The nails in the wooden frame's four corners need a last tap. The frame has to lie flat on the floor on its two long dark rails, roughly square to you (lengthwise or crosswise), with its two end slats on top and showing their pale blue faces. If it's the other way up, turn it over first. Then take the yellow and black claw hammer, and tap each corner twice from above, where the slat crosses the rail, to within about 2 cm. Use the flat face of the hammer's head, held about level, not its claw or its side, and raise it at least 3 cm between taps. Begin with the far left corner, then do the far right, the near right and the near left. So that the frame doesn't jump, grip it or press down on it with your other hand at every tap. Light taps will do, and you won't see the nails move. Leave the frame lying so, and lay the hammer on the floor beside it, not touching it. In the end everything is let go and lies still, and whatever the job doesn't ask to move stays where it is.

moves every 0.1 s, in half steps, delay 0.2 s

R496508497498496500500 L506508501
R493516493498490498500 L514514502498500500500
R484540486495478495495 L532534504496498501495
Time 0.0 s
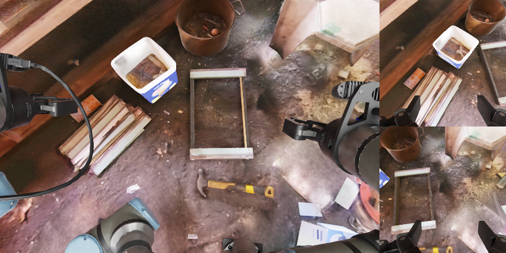C573 R556620284508587548599499486088 L415620301509588547599498485088

R477556479493470495495 L546546506494496501495
R465584471487456492490 L567572509490496501489
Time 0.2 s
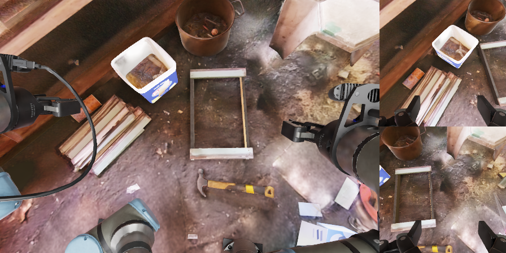C573 R555622283507588547599498490087 L416621302509588547599498485088

R458598464485446490495 L579582510488496500493
R453616457483436488489 L591596510486496502487
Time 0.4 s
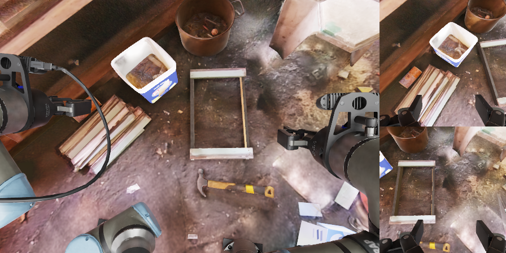C573 R553628281504589545600496500083 L421626302507589545599499486083

R449620455483434488494 L593600510486494502493
R449622455483434488488 L595602511486494502486
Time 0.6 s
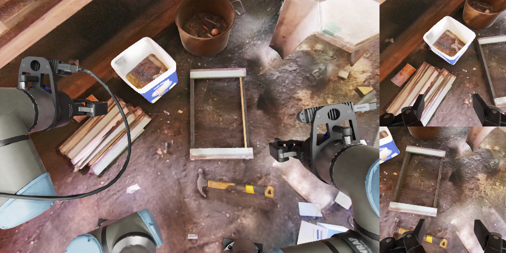C573 R549637278499591541598493518078 L428634303507591541599498487077

R449620455481434487494 L597602513488494500493
R451622455481434487489 L597602513488494502487
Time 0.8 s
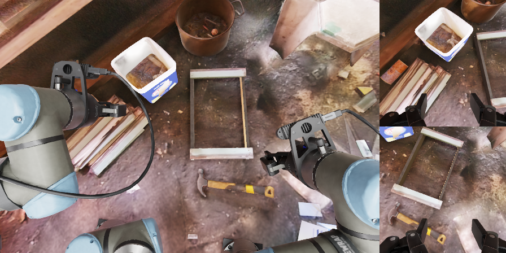C573 R544648274495593535592491538072 L437642304505593537599498489070

R449622455481434487495 L597602513486494502493
R449624455483434488493 L595602511486494502489
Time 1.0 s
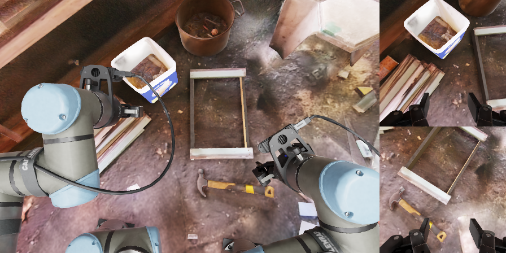C573 R540659270492595529582490557066 L445652305504594534600498491063

R449622455483434488500 L595602511486496500495
R453618457483436488500 L595602511486496502494
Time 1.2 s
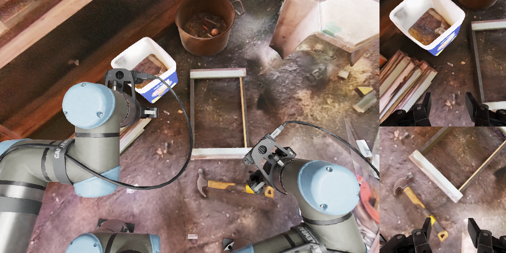C573 R535670266490597521568491573060 L454661306503595530600499493056

R455614458483438488500 L597602513486494502500
R462594465485448490500 L595598513488494502500
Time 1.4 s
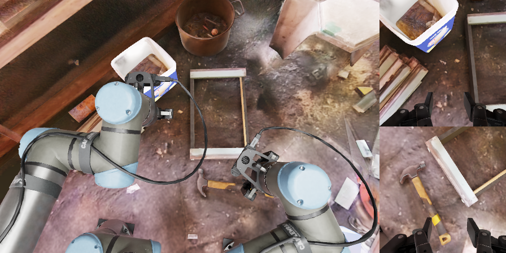C573 R531681262491599514551493585058 L463670307503597526600499495052

R468580470487456492500 L591594512488494500500
R478552481491472495500 L577578510490496501500
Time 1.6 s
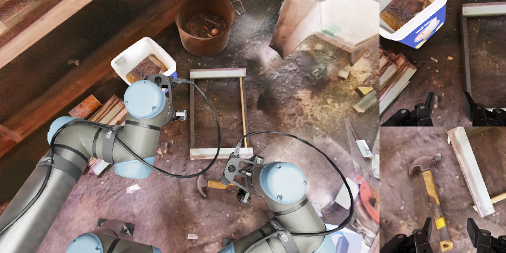C573 R527691258492599508534496594058 L471679308501598521600499497050

R486538486494480497500 L565566511492496501500
R495514495498492498500 L544542506
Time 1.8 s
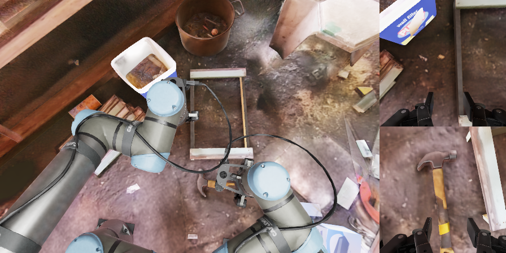C573 R525698256494600503522499598058 L479688309501598517600500498050

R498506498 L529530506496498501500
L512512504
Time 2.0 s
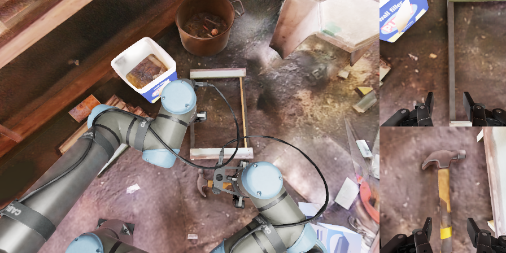C573 R524700254495600501517500599058 L485693310500599515600500499050

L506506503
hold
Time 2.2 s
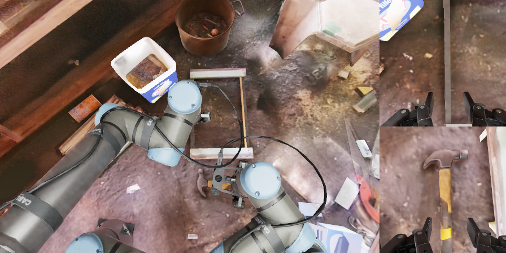C573 R523701254495600501516500599058 L487695310500599514600500500050

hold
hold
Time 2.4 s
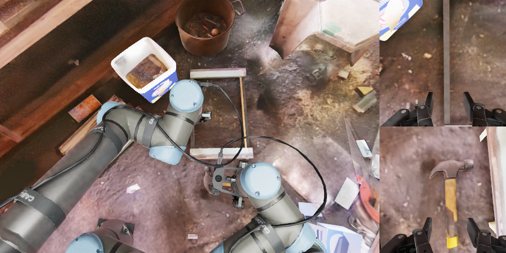C573 R523701254495600501516500599058 L487696310500599514600500500050

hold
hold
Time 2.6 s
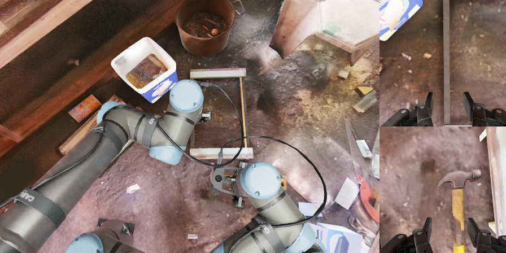C573 R523701254495600501516500599058 L487696310500599514600500500050

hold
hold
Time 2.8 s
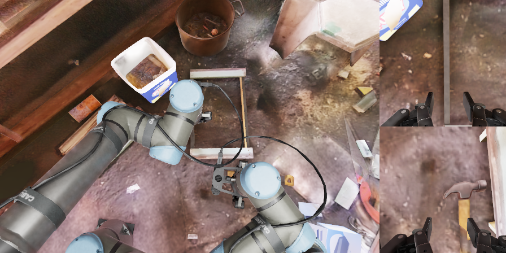C573 R523701254495600501516500599058 L487696310500599514600500500050

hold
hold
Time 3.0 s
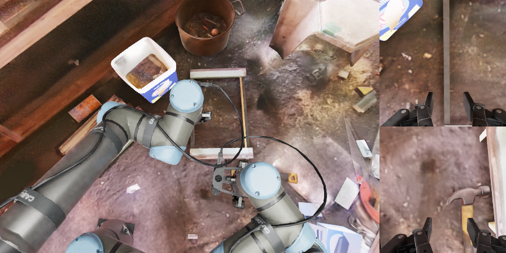C573 R523701254495600501516500599058 L487696310500599514600500500050

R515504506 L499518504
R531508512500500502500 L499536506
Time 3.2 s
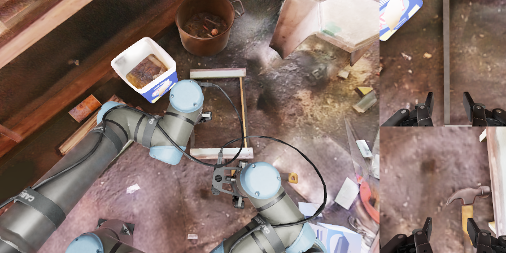C573 R523701254495600501516500599058 L487696310500599514600500500050

R565516525501498504500 L501574510
R587520532501498508500 L498596512
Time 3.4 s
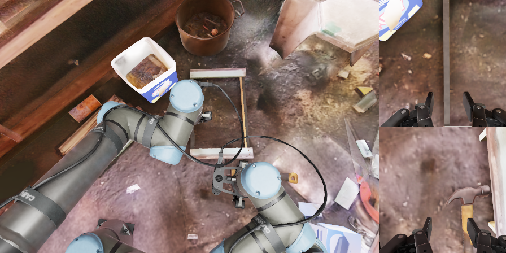C573 R525701255495600501516500599058 L487697311500599514600500500050

R600528535501498508500 L498596512
R596532535501500506500 L497576510
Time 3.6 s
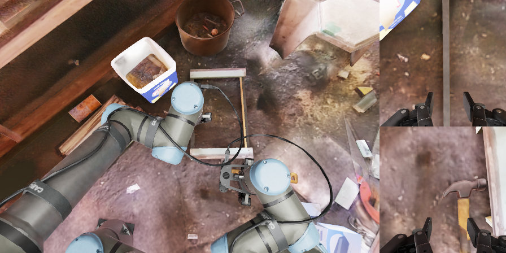C573 R531702257494600501515500599058 L487703311500599514600500500050

R565552525 L497546504
R538568517500500502500 L498528502
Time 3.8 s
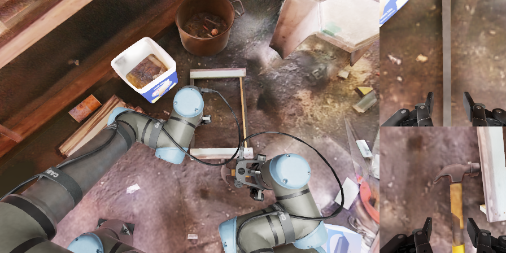C573 R540705260491600501515500599058 L487712313500599514600500500050

R507572505 L498510500
R500562500 L498506500
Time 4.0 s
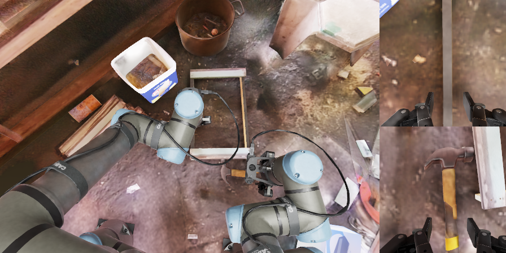C573 R545709263491600502515499599058 L487715313500599514600500500050

R496540497
R498524498
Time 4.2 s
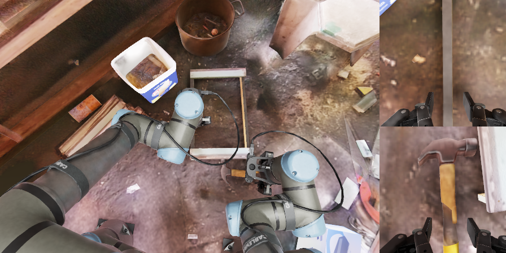C573 R546716264490599502515500599058 L487716313500599514600500500050

R500508498500500500460 L500502500500500500460
R500502498500500500460 L500502500500500500460
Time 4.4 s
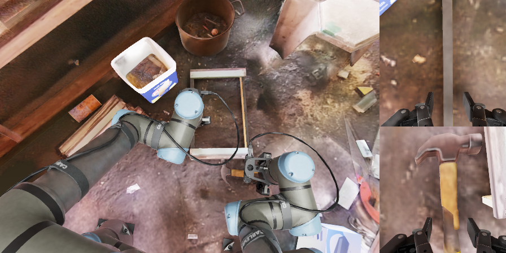C573 R546719263490599502515500599058 L487716313500599514600500500050

R500500498500500500460 L500502500500500500460
R500500498500500500460 L500500500500500500466
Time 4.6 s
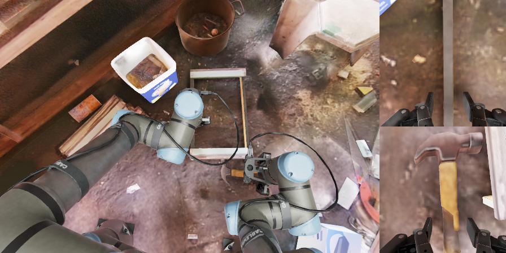C573 R546720263490599502515500599050 L487716313500599514600500500042

R500502498500500500473 L500500500500500500481
R500500498500500500473 L500500500500500500485
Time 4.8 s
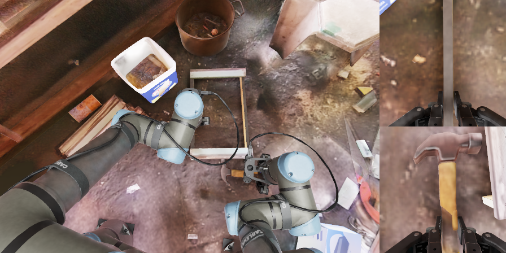C573 R546719263490599502515500599027 L487716313500599514600500500017

R500500498500500500473 L500500500500500500485
R499498494 L500500500500500500485
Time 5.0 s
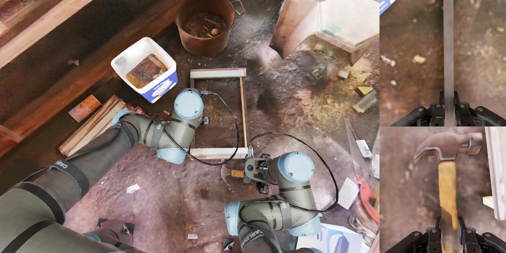C573 R546719263490599502515500599027 L487716313500599514600500500015

R499496490
R499484478
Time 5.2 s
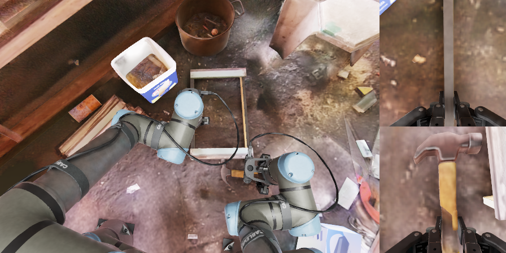C573 R546719263490599502515500599027 L487716313500599514600500500015

R500474470
R501452474498500502490
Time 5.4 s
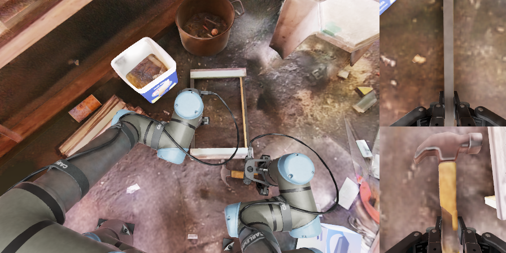C573 R546719262490599502515500599027 L487716313500599514600500500015

R502438482497502504490
R506420517491506509490
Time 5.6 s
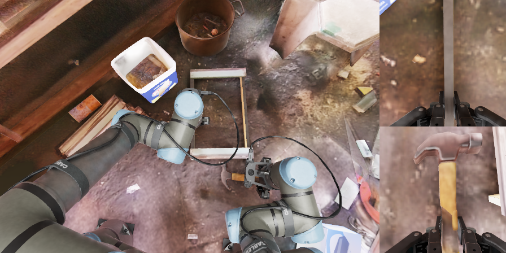C573 R546716259490599501515500599027 L487716313500599514600500500015

R511414542487510510490
R515414585478514515490
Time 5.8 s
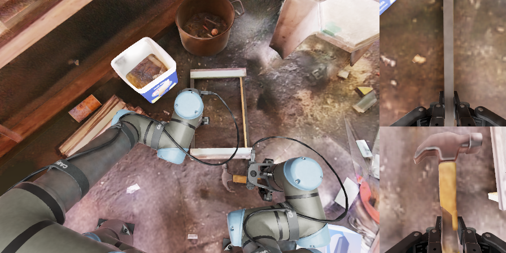C573 R546711258489599500515502599027 L487716313500599514600500500015

R515422601473516519490
R512428623469520524490
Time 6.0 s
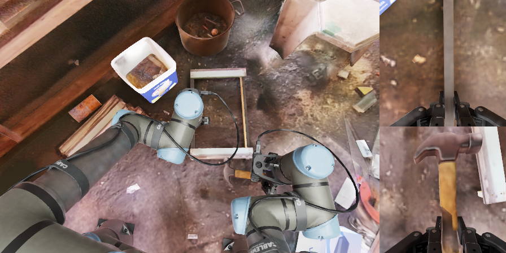C573 R547703263485599495518507598027 L487716313500599514600500500015

R508432624466522526490
R497438629462522527490
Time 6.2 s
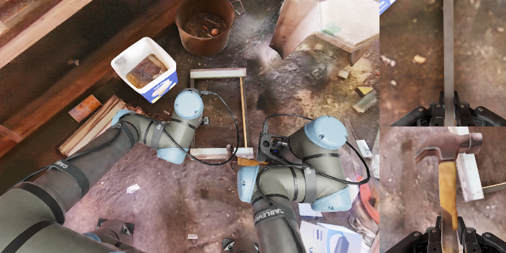C573 R548696272478597488523517596027 L487716313500599514600500500015

R487442629458522529490
R469452629454524530490
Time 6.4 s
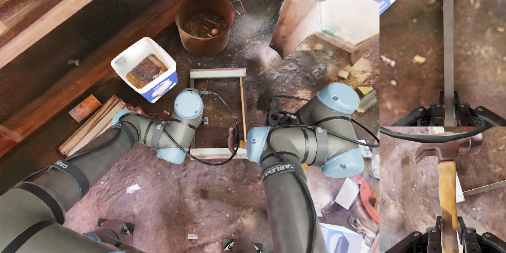C573 R549690283470593479527530591027 L487716313500599514600500500015

R457460629451526532490
R435474623449526532490
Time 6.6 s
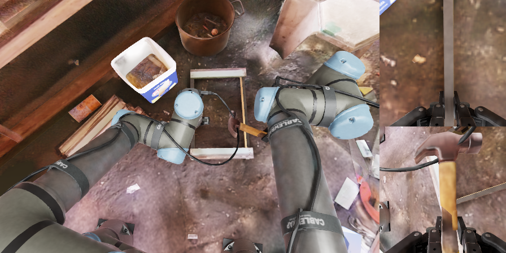C573 R547685295460586469530544584027 L487716313500599514600500500015

R424482619447524531490
R407496609445524531490
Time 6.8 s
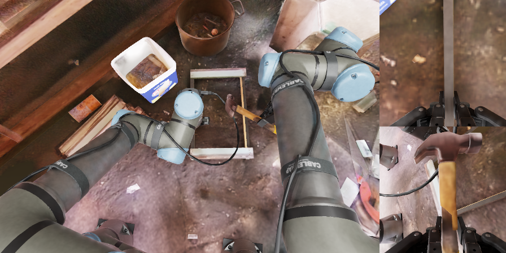C573 R543681307449576460531560574027 L487716313500599514600500500015

R399504606443524531490
R389514592446522529490
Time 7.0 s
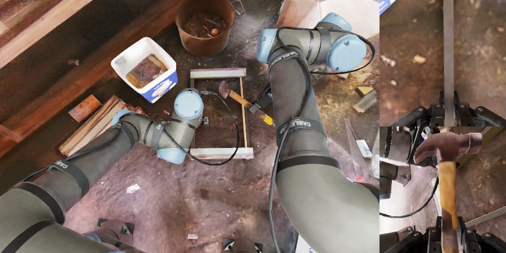C573 R536680317439563453530574560027 L487716313500599514600500500015

R387518588446522527490
R396522571455518522490
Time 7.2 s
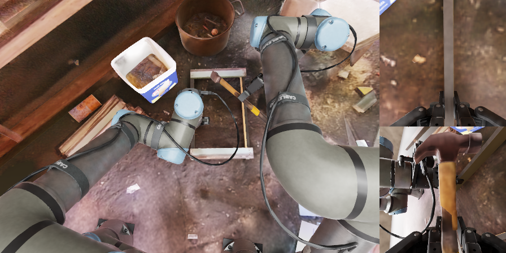C573 R526680326429548448526586544027 L487716313500599514600500500015

R411520561459516519490
R438514538474510513490
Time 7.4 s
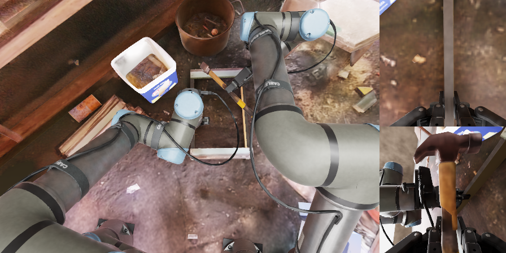C573 R516682334423533446521594528027 L487716313500599514600500500015

R458510527483508510490
R482504512493504505490
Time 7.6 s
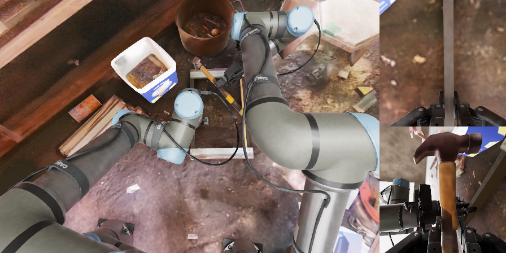C573 R509684339419523446517597516027 L487716313500599514600500500015

R491502507
hold
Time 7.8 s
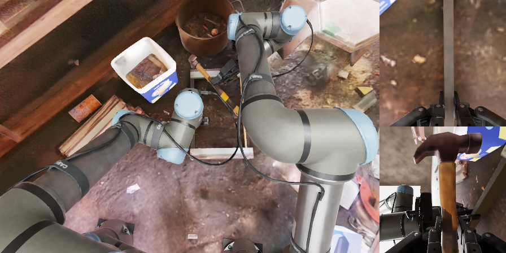C573 R505685341417518447515598511027 L487716313500599514600500500015

hold
hold
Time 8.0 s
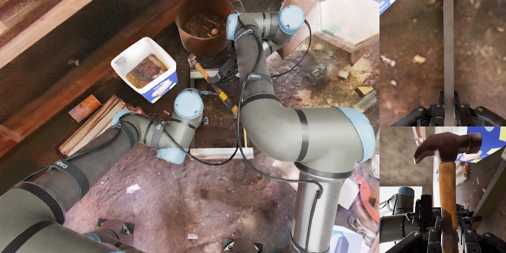C573 R505685341417517447514599510027 L487716313500599514600500500015

R506544501
R512588500
R510590499
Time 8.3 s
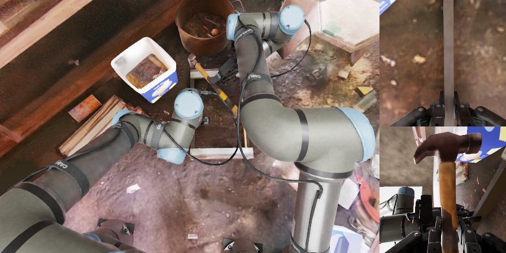C573 R505685341417517448514599510027 L487716313500599514600500500015

R506558499
R502520500
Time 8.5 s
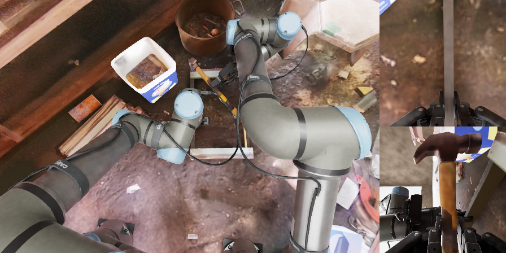C573 R506694341417517448514599510027 L487716313500599514600500500015

R502510498
R502446498
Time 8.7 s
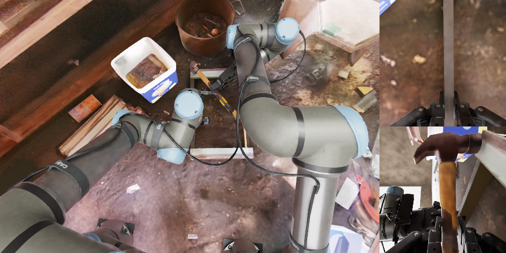C573 R506698341417517448514599510027 L487716313500599514600500500015

R502392498
R502400500
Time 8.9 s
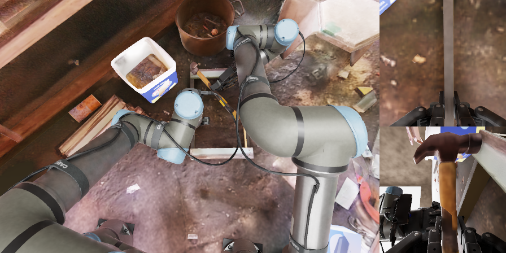C573 R506698341417517448514599510027 L487716313500599514600500500015

R502452500
R502544500
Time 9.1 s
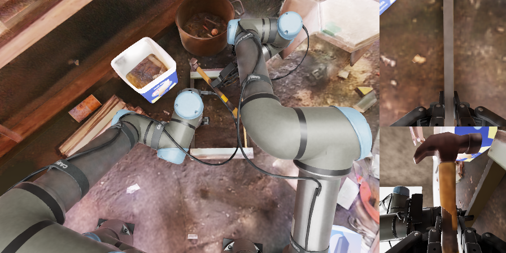C573 R506688341417517447514599510027 L487716313500599514600500500015

R502592500
R502594500
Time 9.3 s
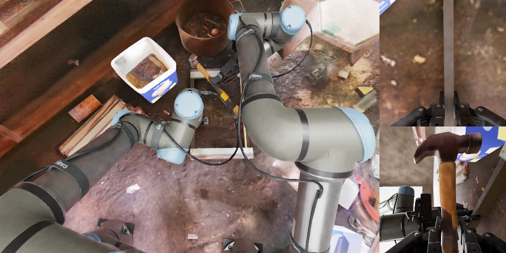C573 R506686341417517448514599510027 L487716313500599514600500500015

R502558498
R502518498
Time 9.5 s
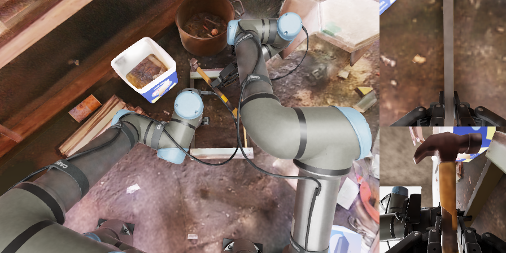C573 R506694341417517448514599510027 L487716313500599514600500500015

R502510498
R502484500498500498490
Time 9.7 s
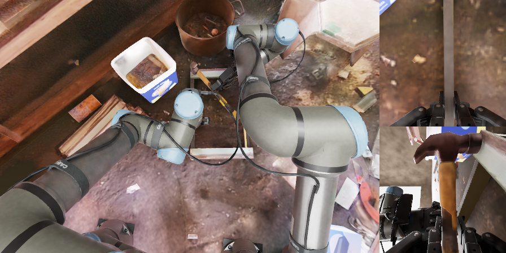C573 R506698341417517448514599510027 L487716313500599514600500500015

R502466500
R512426498500506488490
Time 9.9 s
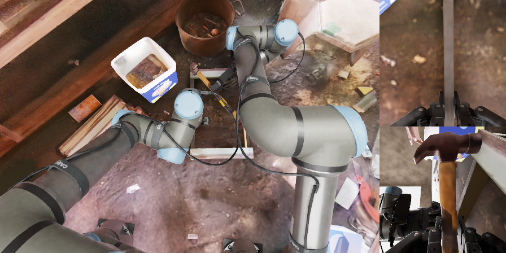C573 R506699341417517448514599510027 L487716313500599514600500500015

R523398495505510478490
R560398488507524463490
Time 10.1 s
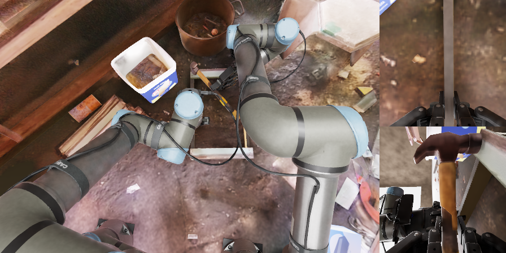C573 R506696341417518448515598509027 L487716313500599514600500500015

R587418483510534455490
R616454477510546469490
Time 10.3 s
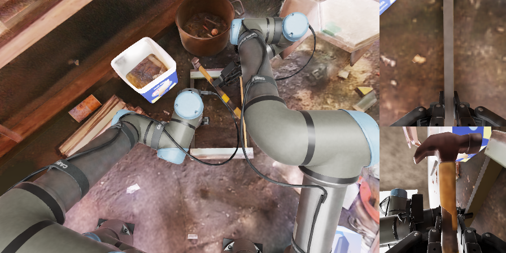C573 R509687341416525451523597510027 L487716313500599514600500500015

R624476478512550487490
R624512480507550521490
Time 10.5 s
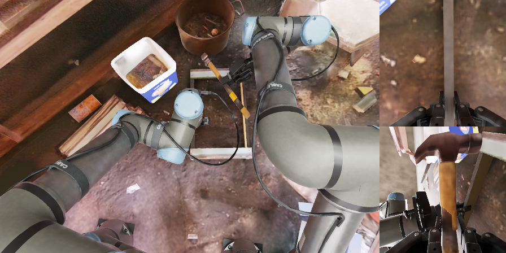C573 R517681339416538462537592509027 L487716313500599514600500500015

R613528483505546539490
R582534491502532543490
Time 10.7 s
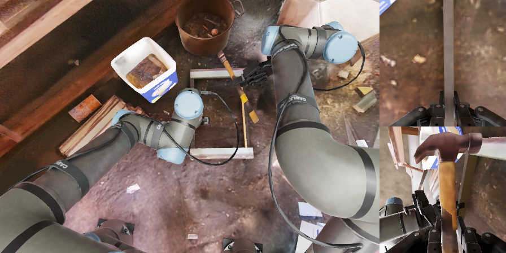C573 R528679337411540477540591506027 L487716313500599514600500500015

R553530493501522534490
R523516497500510518490
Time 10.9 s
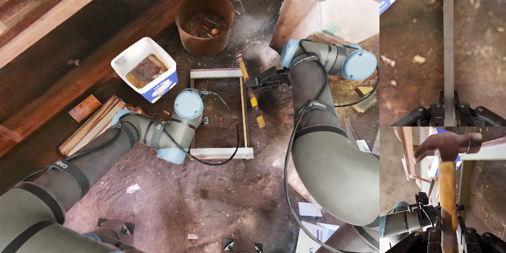C573 R538682336405528490528596503027 L487716313500599514600500500015

R512506500501504508490
R502500500
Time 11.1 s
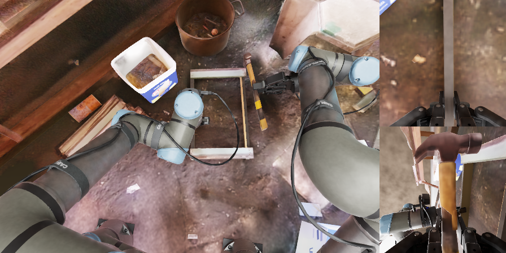C573 R542685335402519495519598501027 L487716313500599514600500500015

hold
hold
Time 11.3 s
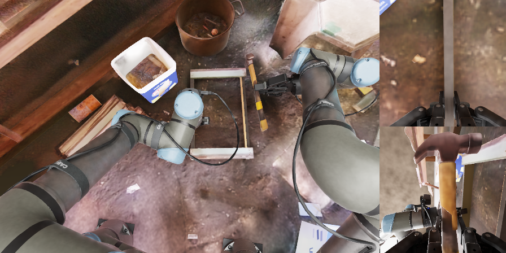C573 R543685335402517496517599501027 L487716313500599514600500500015

hold
hold
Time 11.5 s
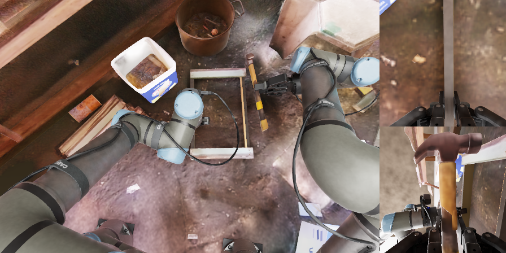C573 R543685335402517496517599501027 L487716313500599514600500500015

R498546502
R496592503
R496594501
R498558502
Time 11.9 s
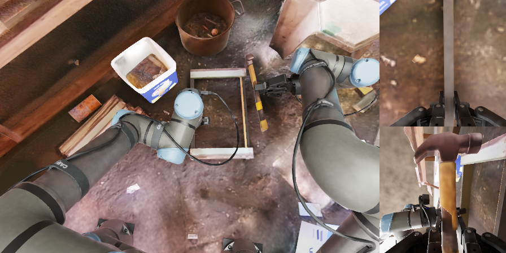C573 R543689335402517496517598502027 L487716313500599514600500500015

R500518500
R500510500
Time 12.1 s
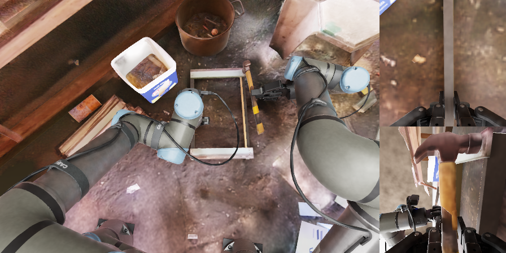C573 R542697335402517496517598502027 L487716313500599514600500500015

R500448500
R500394500
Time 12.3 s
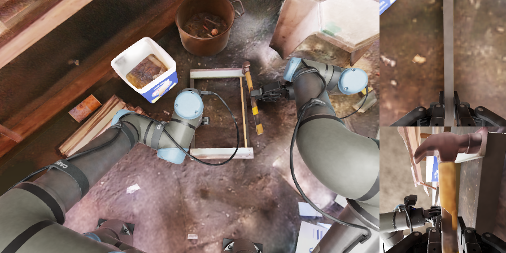C573 R542699335402517496517598502028 L487716313500599514600500500015

R500400500
R500452502
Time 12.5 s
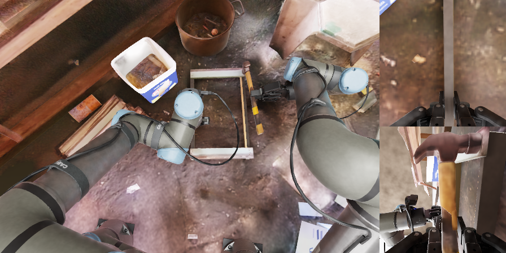C573 R542695335402517496517599501027 L487716313500599514600500500015

R500542502
R500588502
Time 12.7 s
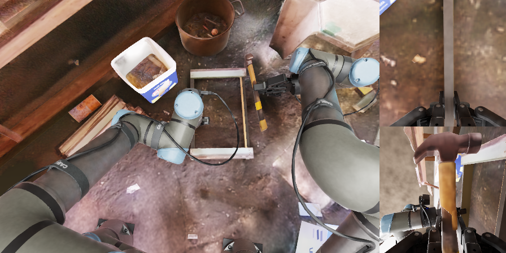C573 R542686335402517496517599501027 L487716313500599514600500500015

R500590500
R498558498
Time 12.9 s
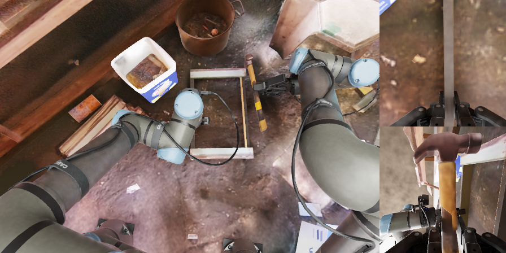C573 R542689335402517496517598502027 L487716313500599514600500500015

R500520500
R500510500
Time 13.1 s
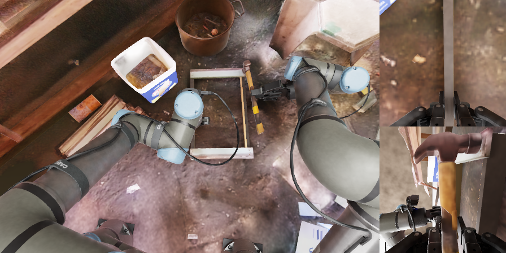C573 R542697335402517496517598502027 L487716313500599514600500500015

R500486500
R500468500
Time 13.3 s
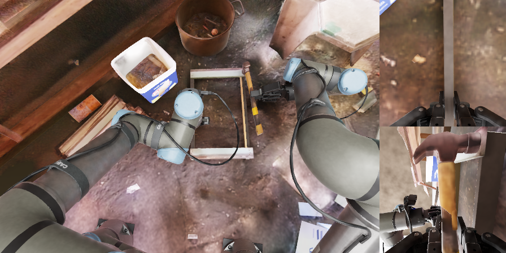C573 R542699335402517496517598502028 L487716313500599514600500500015

R500438482500496500490
R503420464502490500490
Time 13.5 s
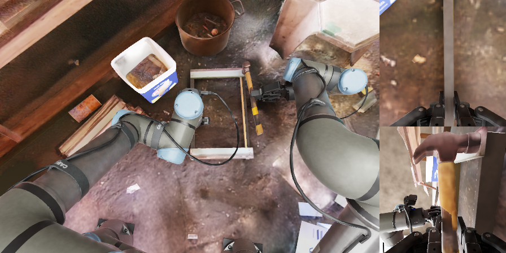C573 R542698335402517496517599501028 L487716313500599514600500500015

R505434420502482502490
R508458392500478502490
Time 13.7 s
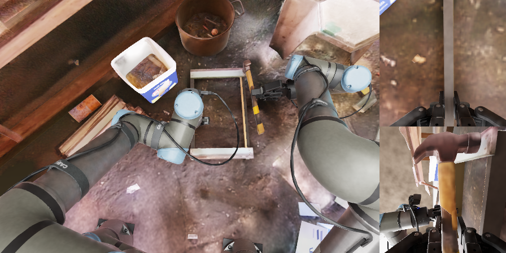C573 R542693333402517495517599501028 L487716313500599514600500500015

R508484364499480504490
R506490360500484502490
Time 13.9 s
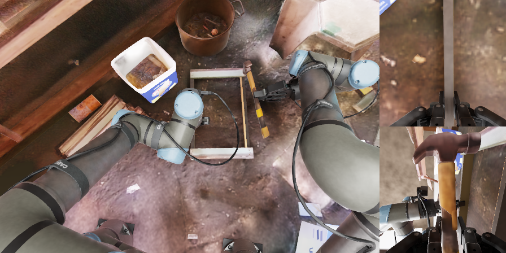C573 R542687326402516489516599503028 L487716313500599514600500500015

R505498355499490504490
R503498357500494502490
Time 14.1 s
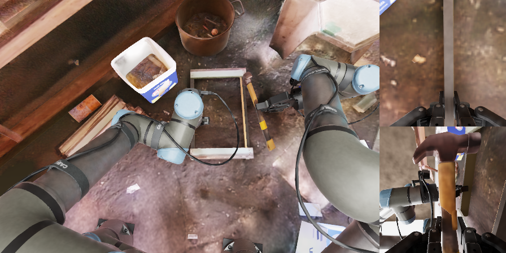C573 R543686314403515483515599503028 L487716313500599514600500500015

R503498357499498504490
R501496359500502502490
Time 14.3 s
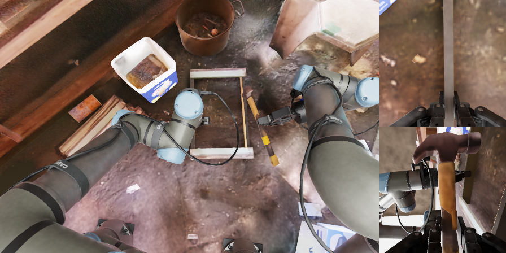C573 R543686301403514479514599503028 L487716313500599514600500500015

R501498359499506504490
R499498359502512502490
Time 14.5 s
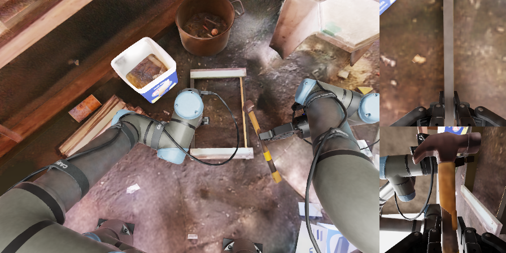C573 R543686288403513479513599503028 L487716313500599514600500500015

R496498366501518504490
R495496372502522502490
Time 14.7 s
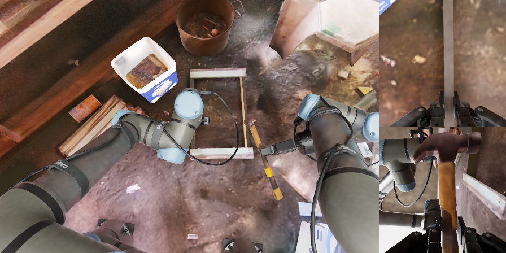C573 R543686276403512481512599503028 L487716313500599514600500500015

R494498406500522502490
R497498433500518500490
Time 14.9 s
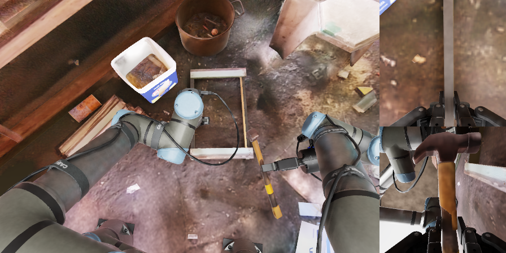C573 R543686263402511487511599503028 L487716313500599514600500500015

R498498471500510500490
R500498488
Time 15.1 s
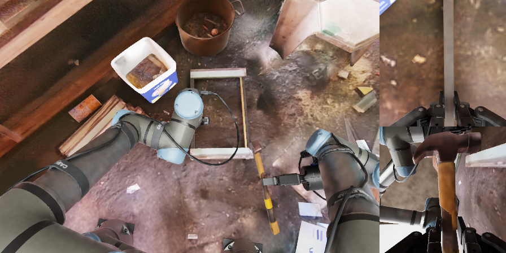C573 R542686255401511493511599502028 L487716313500599514600500500015

hold
hold
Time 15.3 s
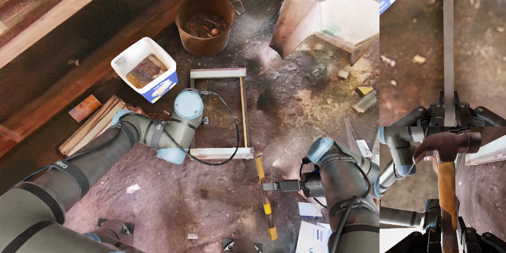C573 R542686252401511496511599501028 L487716313500599514600500500015

hold
R504546501
R508590501498500500490
R506592499
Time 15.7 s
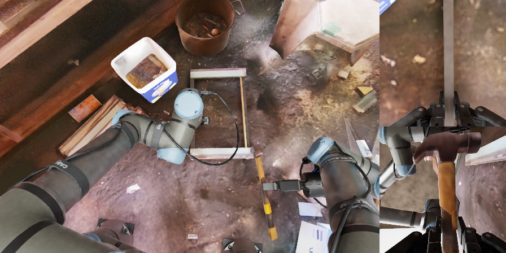C573 R542686252401511496511599502028 L487716313500599514600500500015

R504556499
R500520498
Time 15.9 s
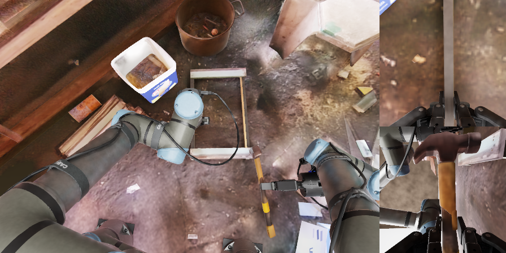C573 R543695253401511496511599501028 L487716313500599514600500500015

R500510498
R500448500
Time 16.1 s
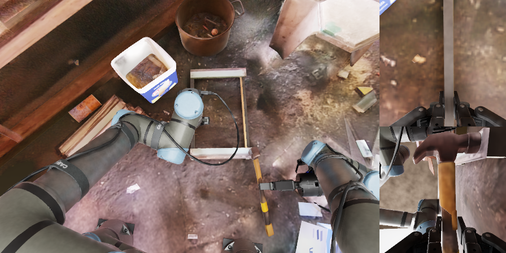C573 R543699253401511496511599501028 L487716313500599514600500500015

R500392500
R500402500
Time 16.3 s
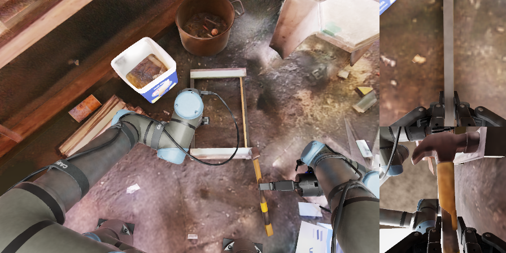C573 R543699252401511496511599501028 L487716313500599514600500500015

R500456500
R500546500
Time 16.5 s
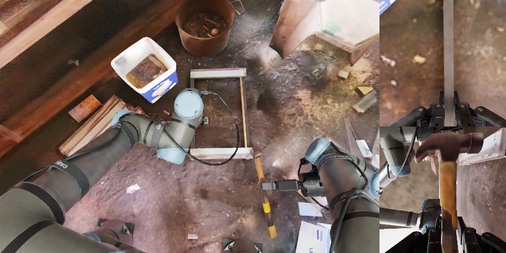C573 R543689252401511496511599501027 L487716313500599514600500500015

R500590500
R500592498
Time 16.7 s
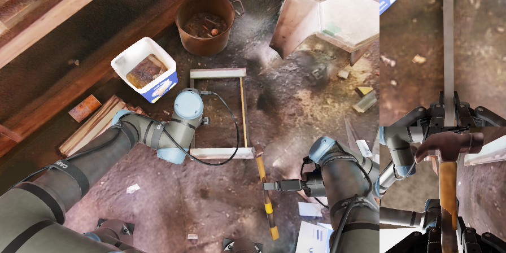C573 R543687253401511496511599501027 L487716313500599514600500500015

R500556498
R500520498
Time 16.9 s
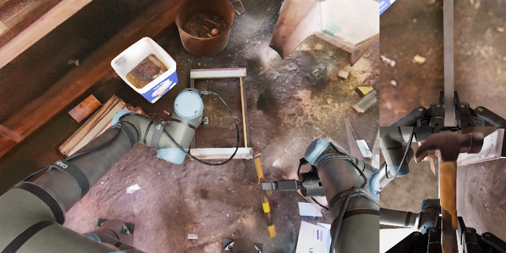C573 R543695253401511496511599501027 L487716313500599514600500500015

R500510500
R500486502
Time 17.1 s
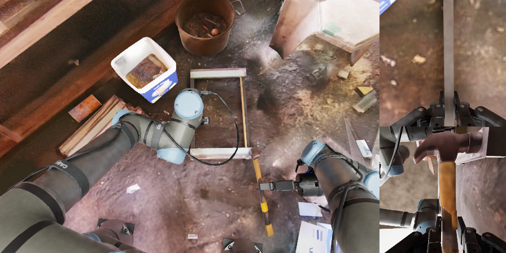C573 R543699252401511496511599501028 L487716313500599514600500500015

R500470502
R488440502498494500490
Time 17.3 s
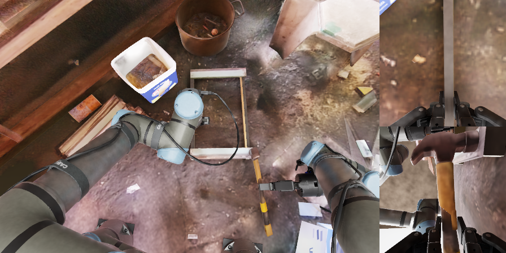C573 R543700252401511496511599501028 L487716313500599514600500500015

R473426505500488500490
R438434510500474500490
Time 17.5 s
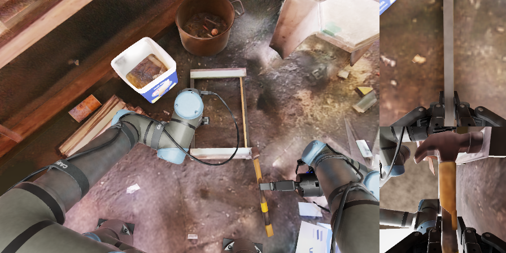C573 R543697252401511496511599501027 L487716313500599514600500500015

R414458513500466500490
R389482518500456500490
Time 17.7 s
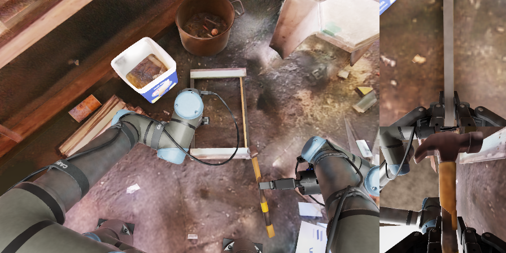C573 R540690253401511491511599501027 L487716313500599514600500500015

R385492517500452500490
R387498517500452500490
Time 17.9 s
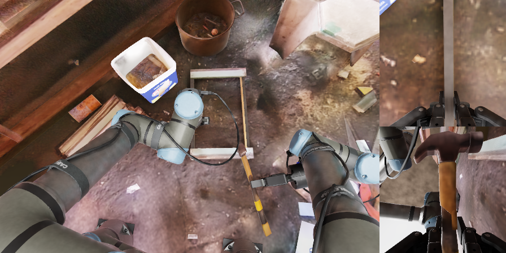C573 R531687254403511480511599502027 L487716313500599514600500500015

R393500518498454500490
R420500514498468500490
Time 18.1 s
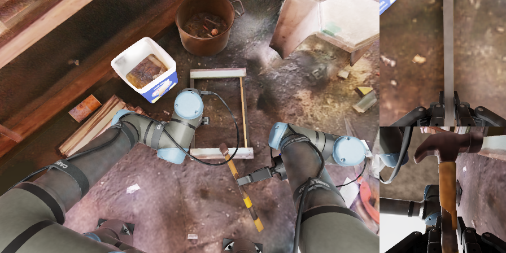C573 R521686256407511465510599504027 L487716313500599514600500500015

R442500509500478500490
R475500503500490500490
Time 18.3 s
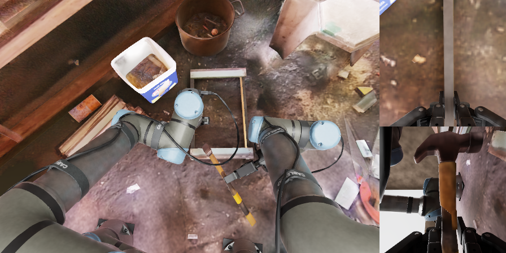C573 R511686257412511453510599505027 L487716313500599514600500500015

R490500503
hold
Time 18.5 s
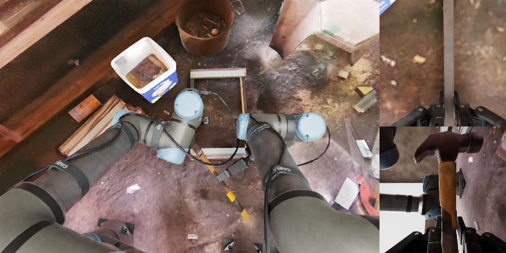C573 R507686258415511448509599506027 L487716313500599514600500500015

hold
hold
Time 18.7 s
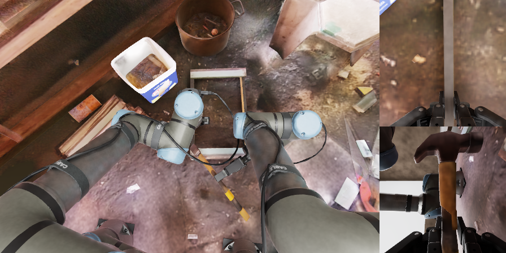C573 R506686258416511447509599506027 L487716313500599514600500500015

R499544496
R495588491502500502490
R495590491
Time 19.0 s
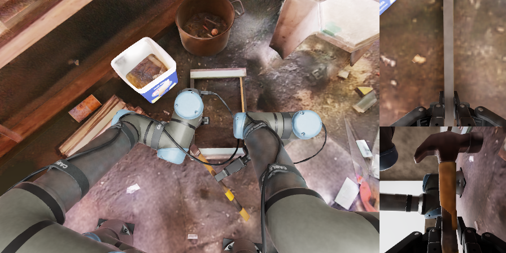C573 R506687258416511447509599506027 L487716313500599514600500500015

R497556496
R500520500
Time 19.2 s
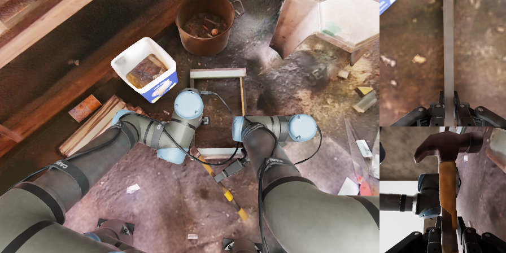C573 R506695257416511447509599506027 L487716313500599514600500500015

R500510500
R500448500
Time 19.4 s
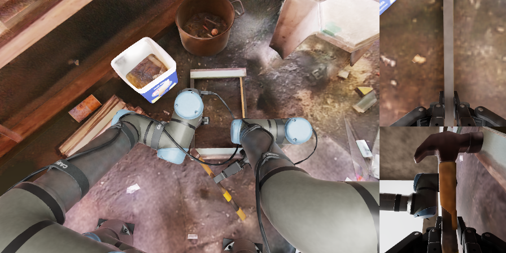C573 R506699257416510447508599506027 L487716313500599514600500500015

R500392500
R500402500
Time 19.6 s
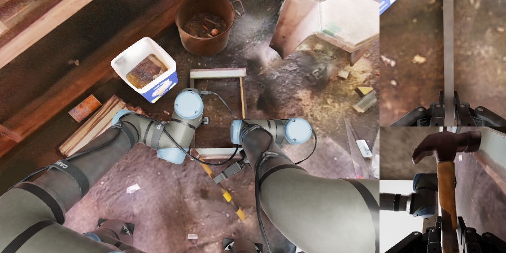C573 R506699257416510447508599506028 L487716313500599514600500500015

R500458502
R500546502
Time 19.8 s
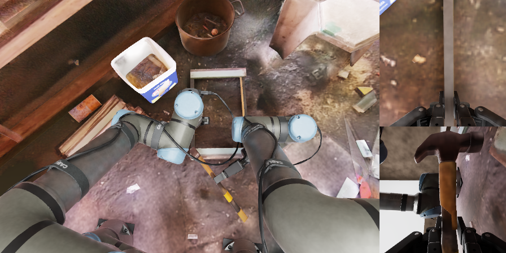C573 R506689257416510447508599506027 L487716313500599514600500500015

R500590500
R500590498
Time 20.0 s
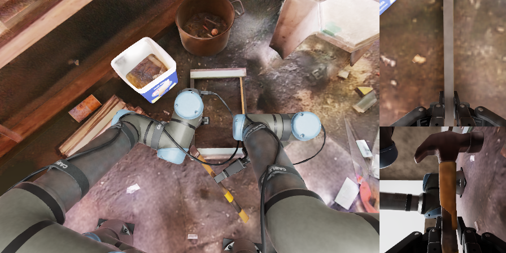C573 R506687257416510447508599507027 L487716313500599514600500500015

R498556498
R500518500
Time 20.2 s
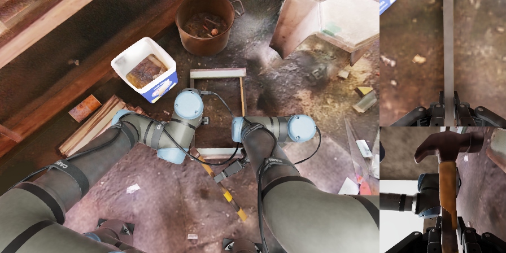C573 R506695257416510447508599507027 L487716313500599514600500500015

R500510500
R500484502
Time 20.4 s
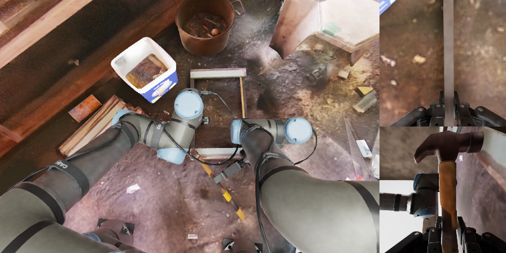C573 R506699257416510447508599506027 L487716313500599514600500500015

R500466502
R517434512502508486490 L500498500500500500535
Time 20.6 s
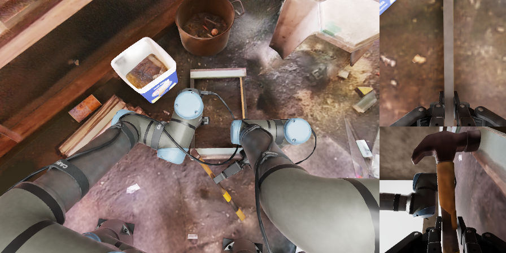C573 R506700257416510447508599506028 L487716313500599514600500500015

R534418521503516474490 L500498500500500500535
R567428541507530448490 L500496500500500500535
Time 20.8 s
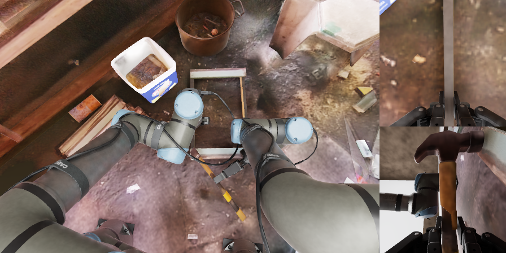C573 R506696257416511447509599506027 L487716313500599514600500500015

R590452552509538435490 L500494502500500498526
R609482563510546421490 L500478498500500498514
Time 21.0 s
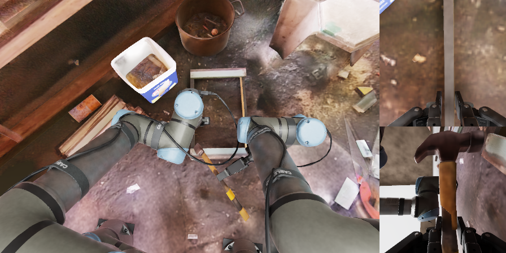C573 R510689260414520452519598507027 L487717313500599513600500500030

R613494561511546419490 L500464498
R615518560511548417490 L501428492
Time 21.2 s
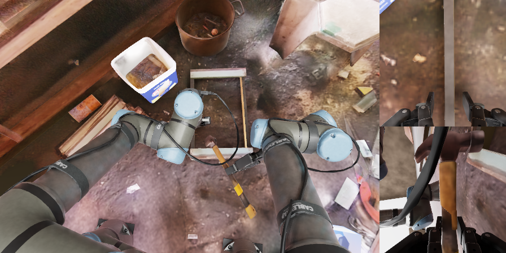C573 R518685265416540464541591506027 L487716313500599513600500500049

R615530558511548417490 L503404490
R614554551511548417490 L504382486
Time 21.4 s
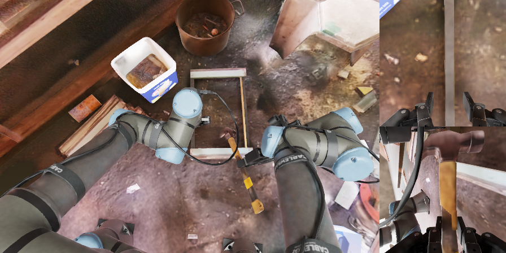C573 R528685270425562477563578501027 L487713312500599513600500500050

R613566549511548419490 L504382486
R609582543510546421490 L502408488
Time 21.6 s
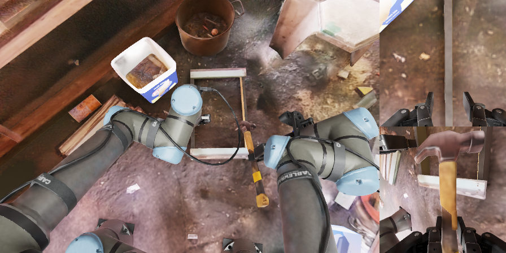C573 R539689276441580490581559493027 L487704311500599513600500500050

R605586542510544425490 L503434492
R583588531508534441490 L503470496
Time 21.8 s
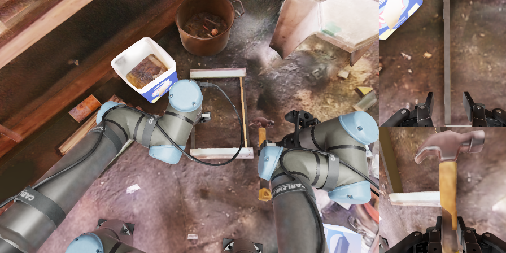C573 R549695280463593500591537481027 L487694310500599513600500500050

R561590524506524456490 L502484500
R529578510503512478490 L500496502
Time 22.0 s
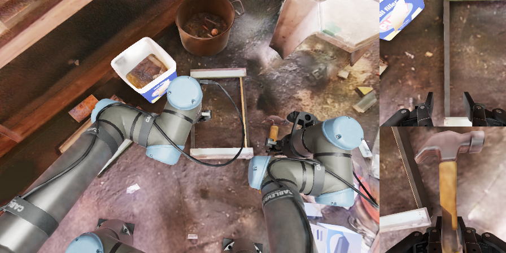C573 R559703283485599506594516470027 L487689309500599513600500500050

R511564506501506490490
R500538500
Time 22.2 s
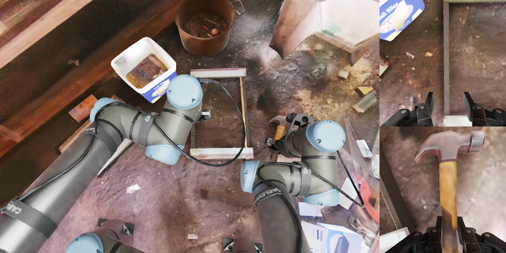C573 R564711285498600508593505464027 L487688309500599513600500500050

R500524500
R500508500
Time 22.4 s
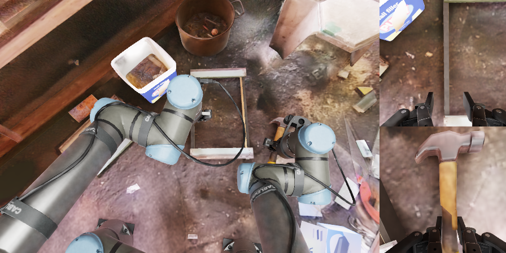C573 R564716285500600508592503462027 L487688309500599513600500500050

R500504502
hold
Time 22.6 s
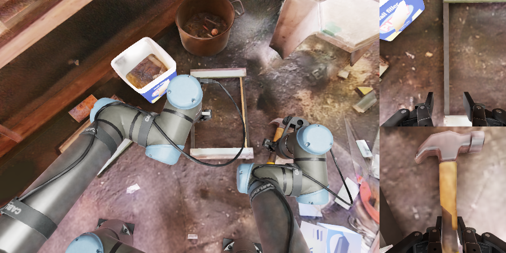C573 R564718285500600508592503462027 L487688309500599513600500500050

hold
hold
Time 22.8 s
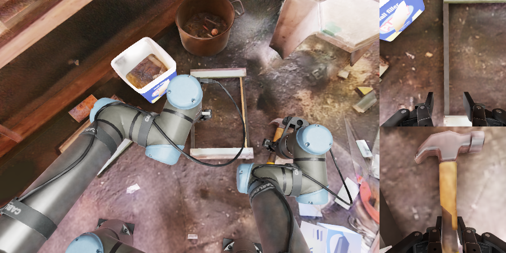C573 R564718285500600508592503462027 L487688309500599513600500500050

hold
R500498500500500500531
R500496500500500500531
R500496500500500500531
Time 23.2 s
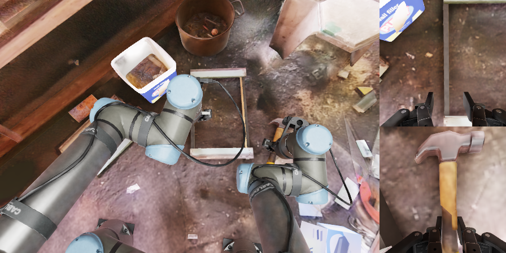C573 R564718286500600508592503462027 L487688309500599513600500500050

R500496500500500500522
R500482498500500500511
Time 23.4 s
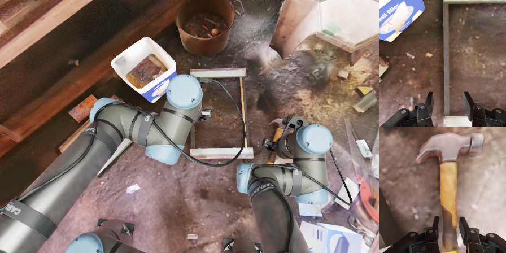C573 R564718286500600508592503462041 L487688309500599513600500500050

R501468496
R501434494
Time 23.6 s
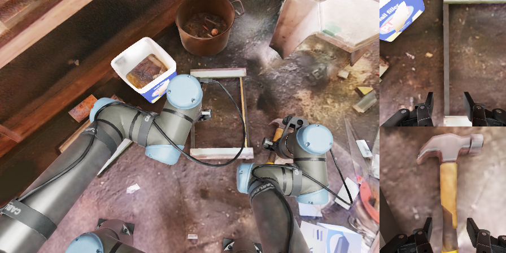C573 R564717286500600508592503462058 L487688309500599513600500500050

R501412492
R499390492
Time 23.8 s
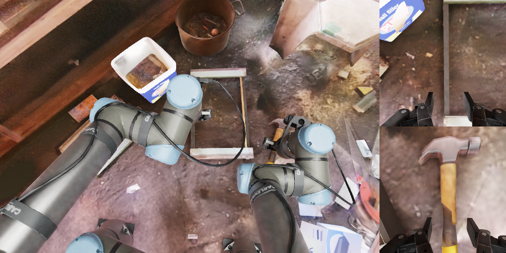C573 R564714285500600508592503462058 L487688309500599513600500500050

R499390490
R501414492
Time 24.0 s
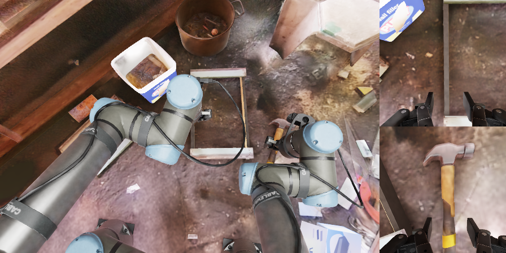C573 R564706285500600508592503462058 L487688309500599513600500500050

R501442494
R500476498
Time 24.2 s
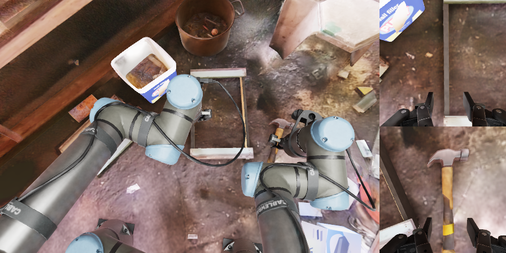C573 R564696284500600509592503462058 L487688309500599513600500500050

R500490498
hold
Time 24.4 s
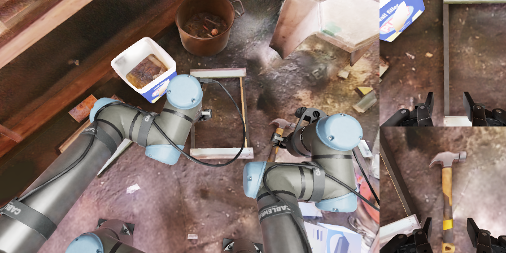C573 R564691283500600509592503462058 L487688309500599513600500500050

hold
hold
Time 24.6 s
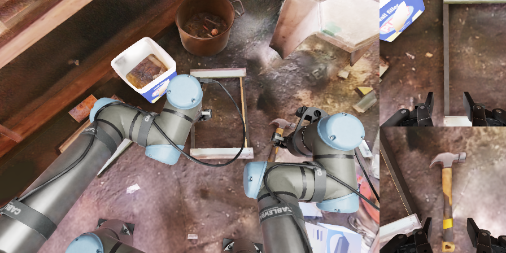C573 R564691283500600509592503462058 L487688309500599513600500500050

hold
hold
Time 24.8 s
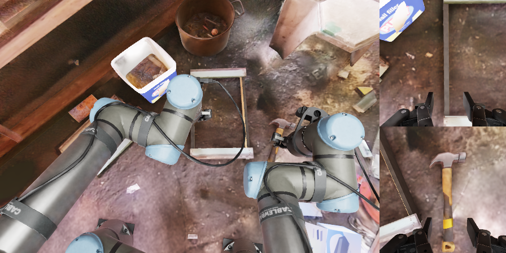C573 R564691283500600509592503462058 L487688309500599513600500500050

hold
hold
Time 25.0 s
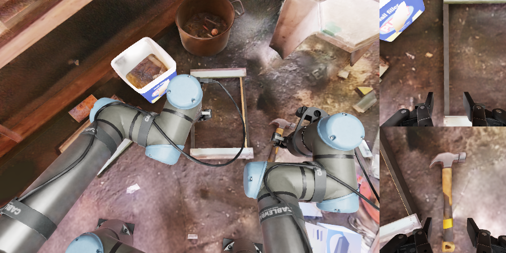C573 R564691283500600509592503462058 L487688309500599513600500500050

hold
hold
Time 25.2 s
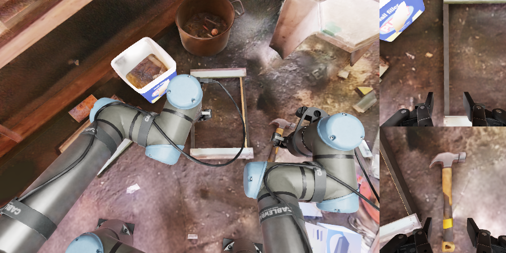C573 R564691283500600509592503462058 L487688309500599513600500500050

hold
hold
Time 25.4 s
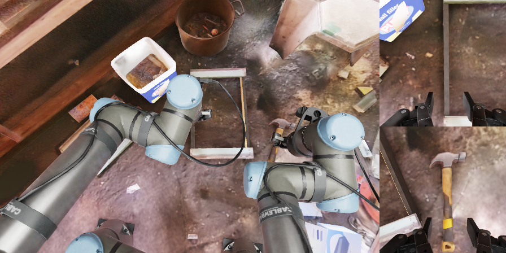C573 R564691283500600509592503462058 L487688309500599513600500500050

hold
hold
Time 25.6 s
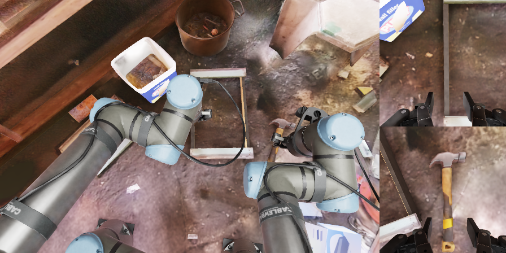C573 R564691283500600509592503462058 L487688309500599513600500500050

done
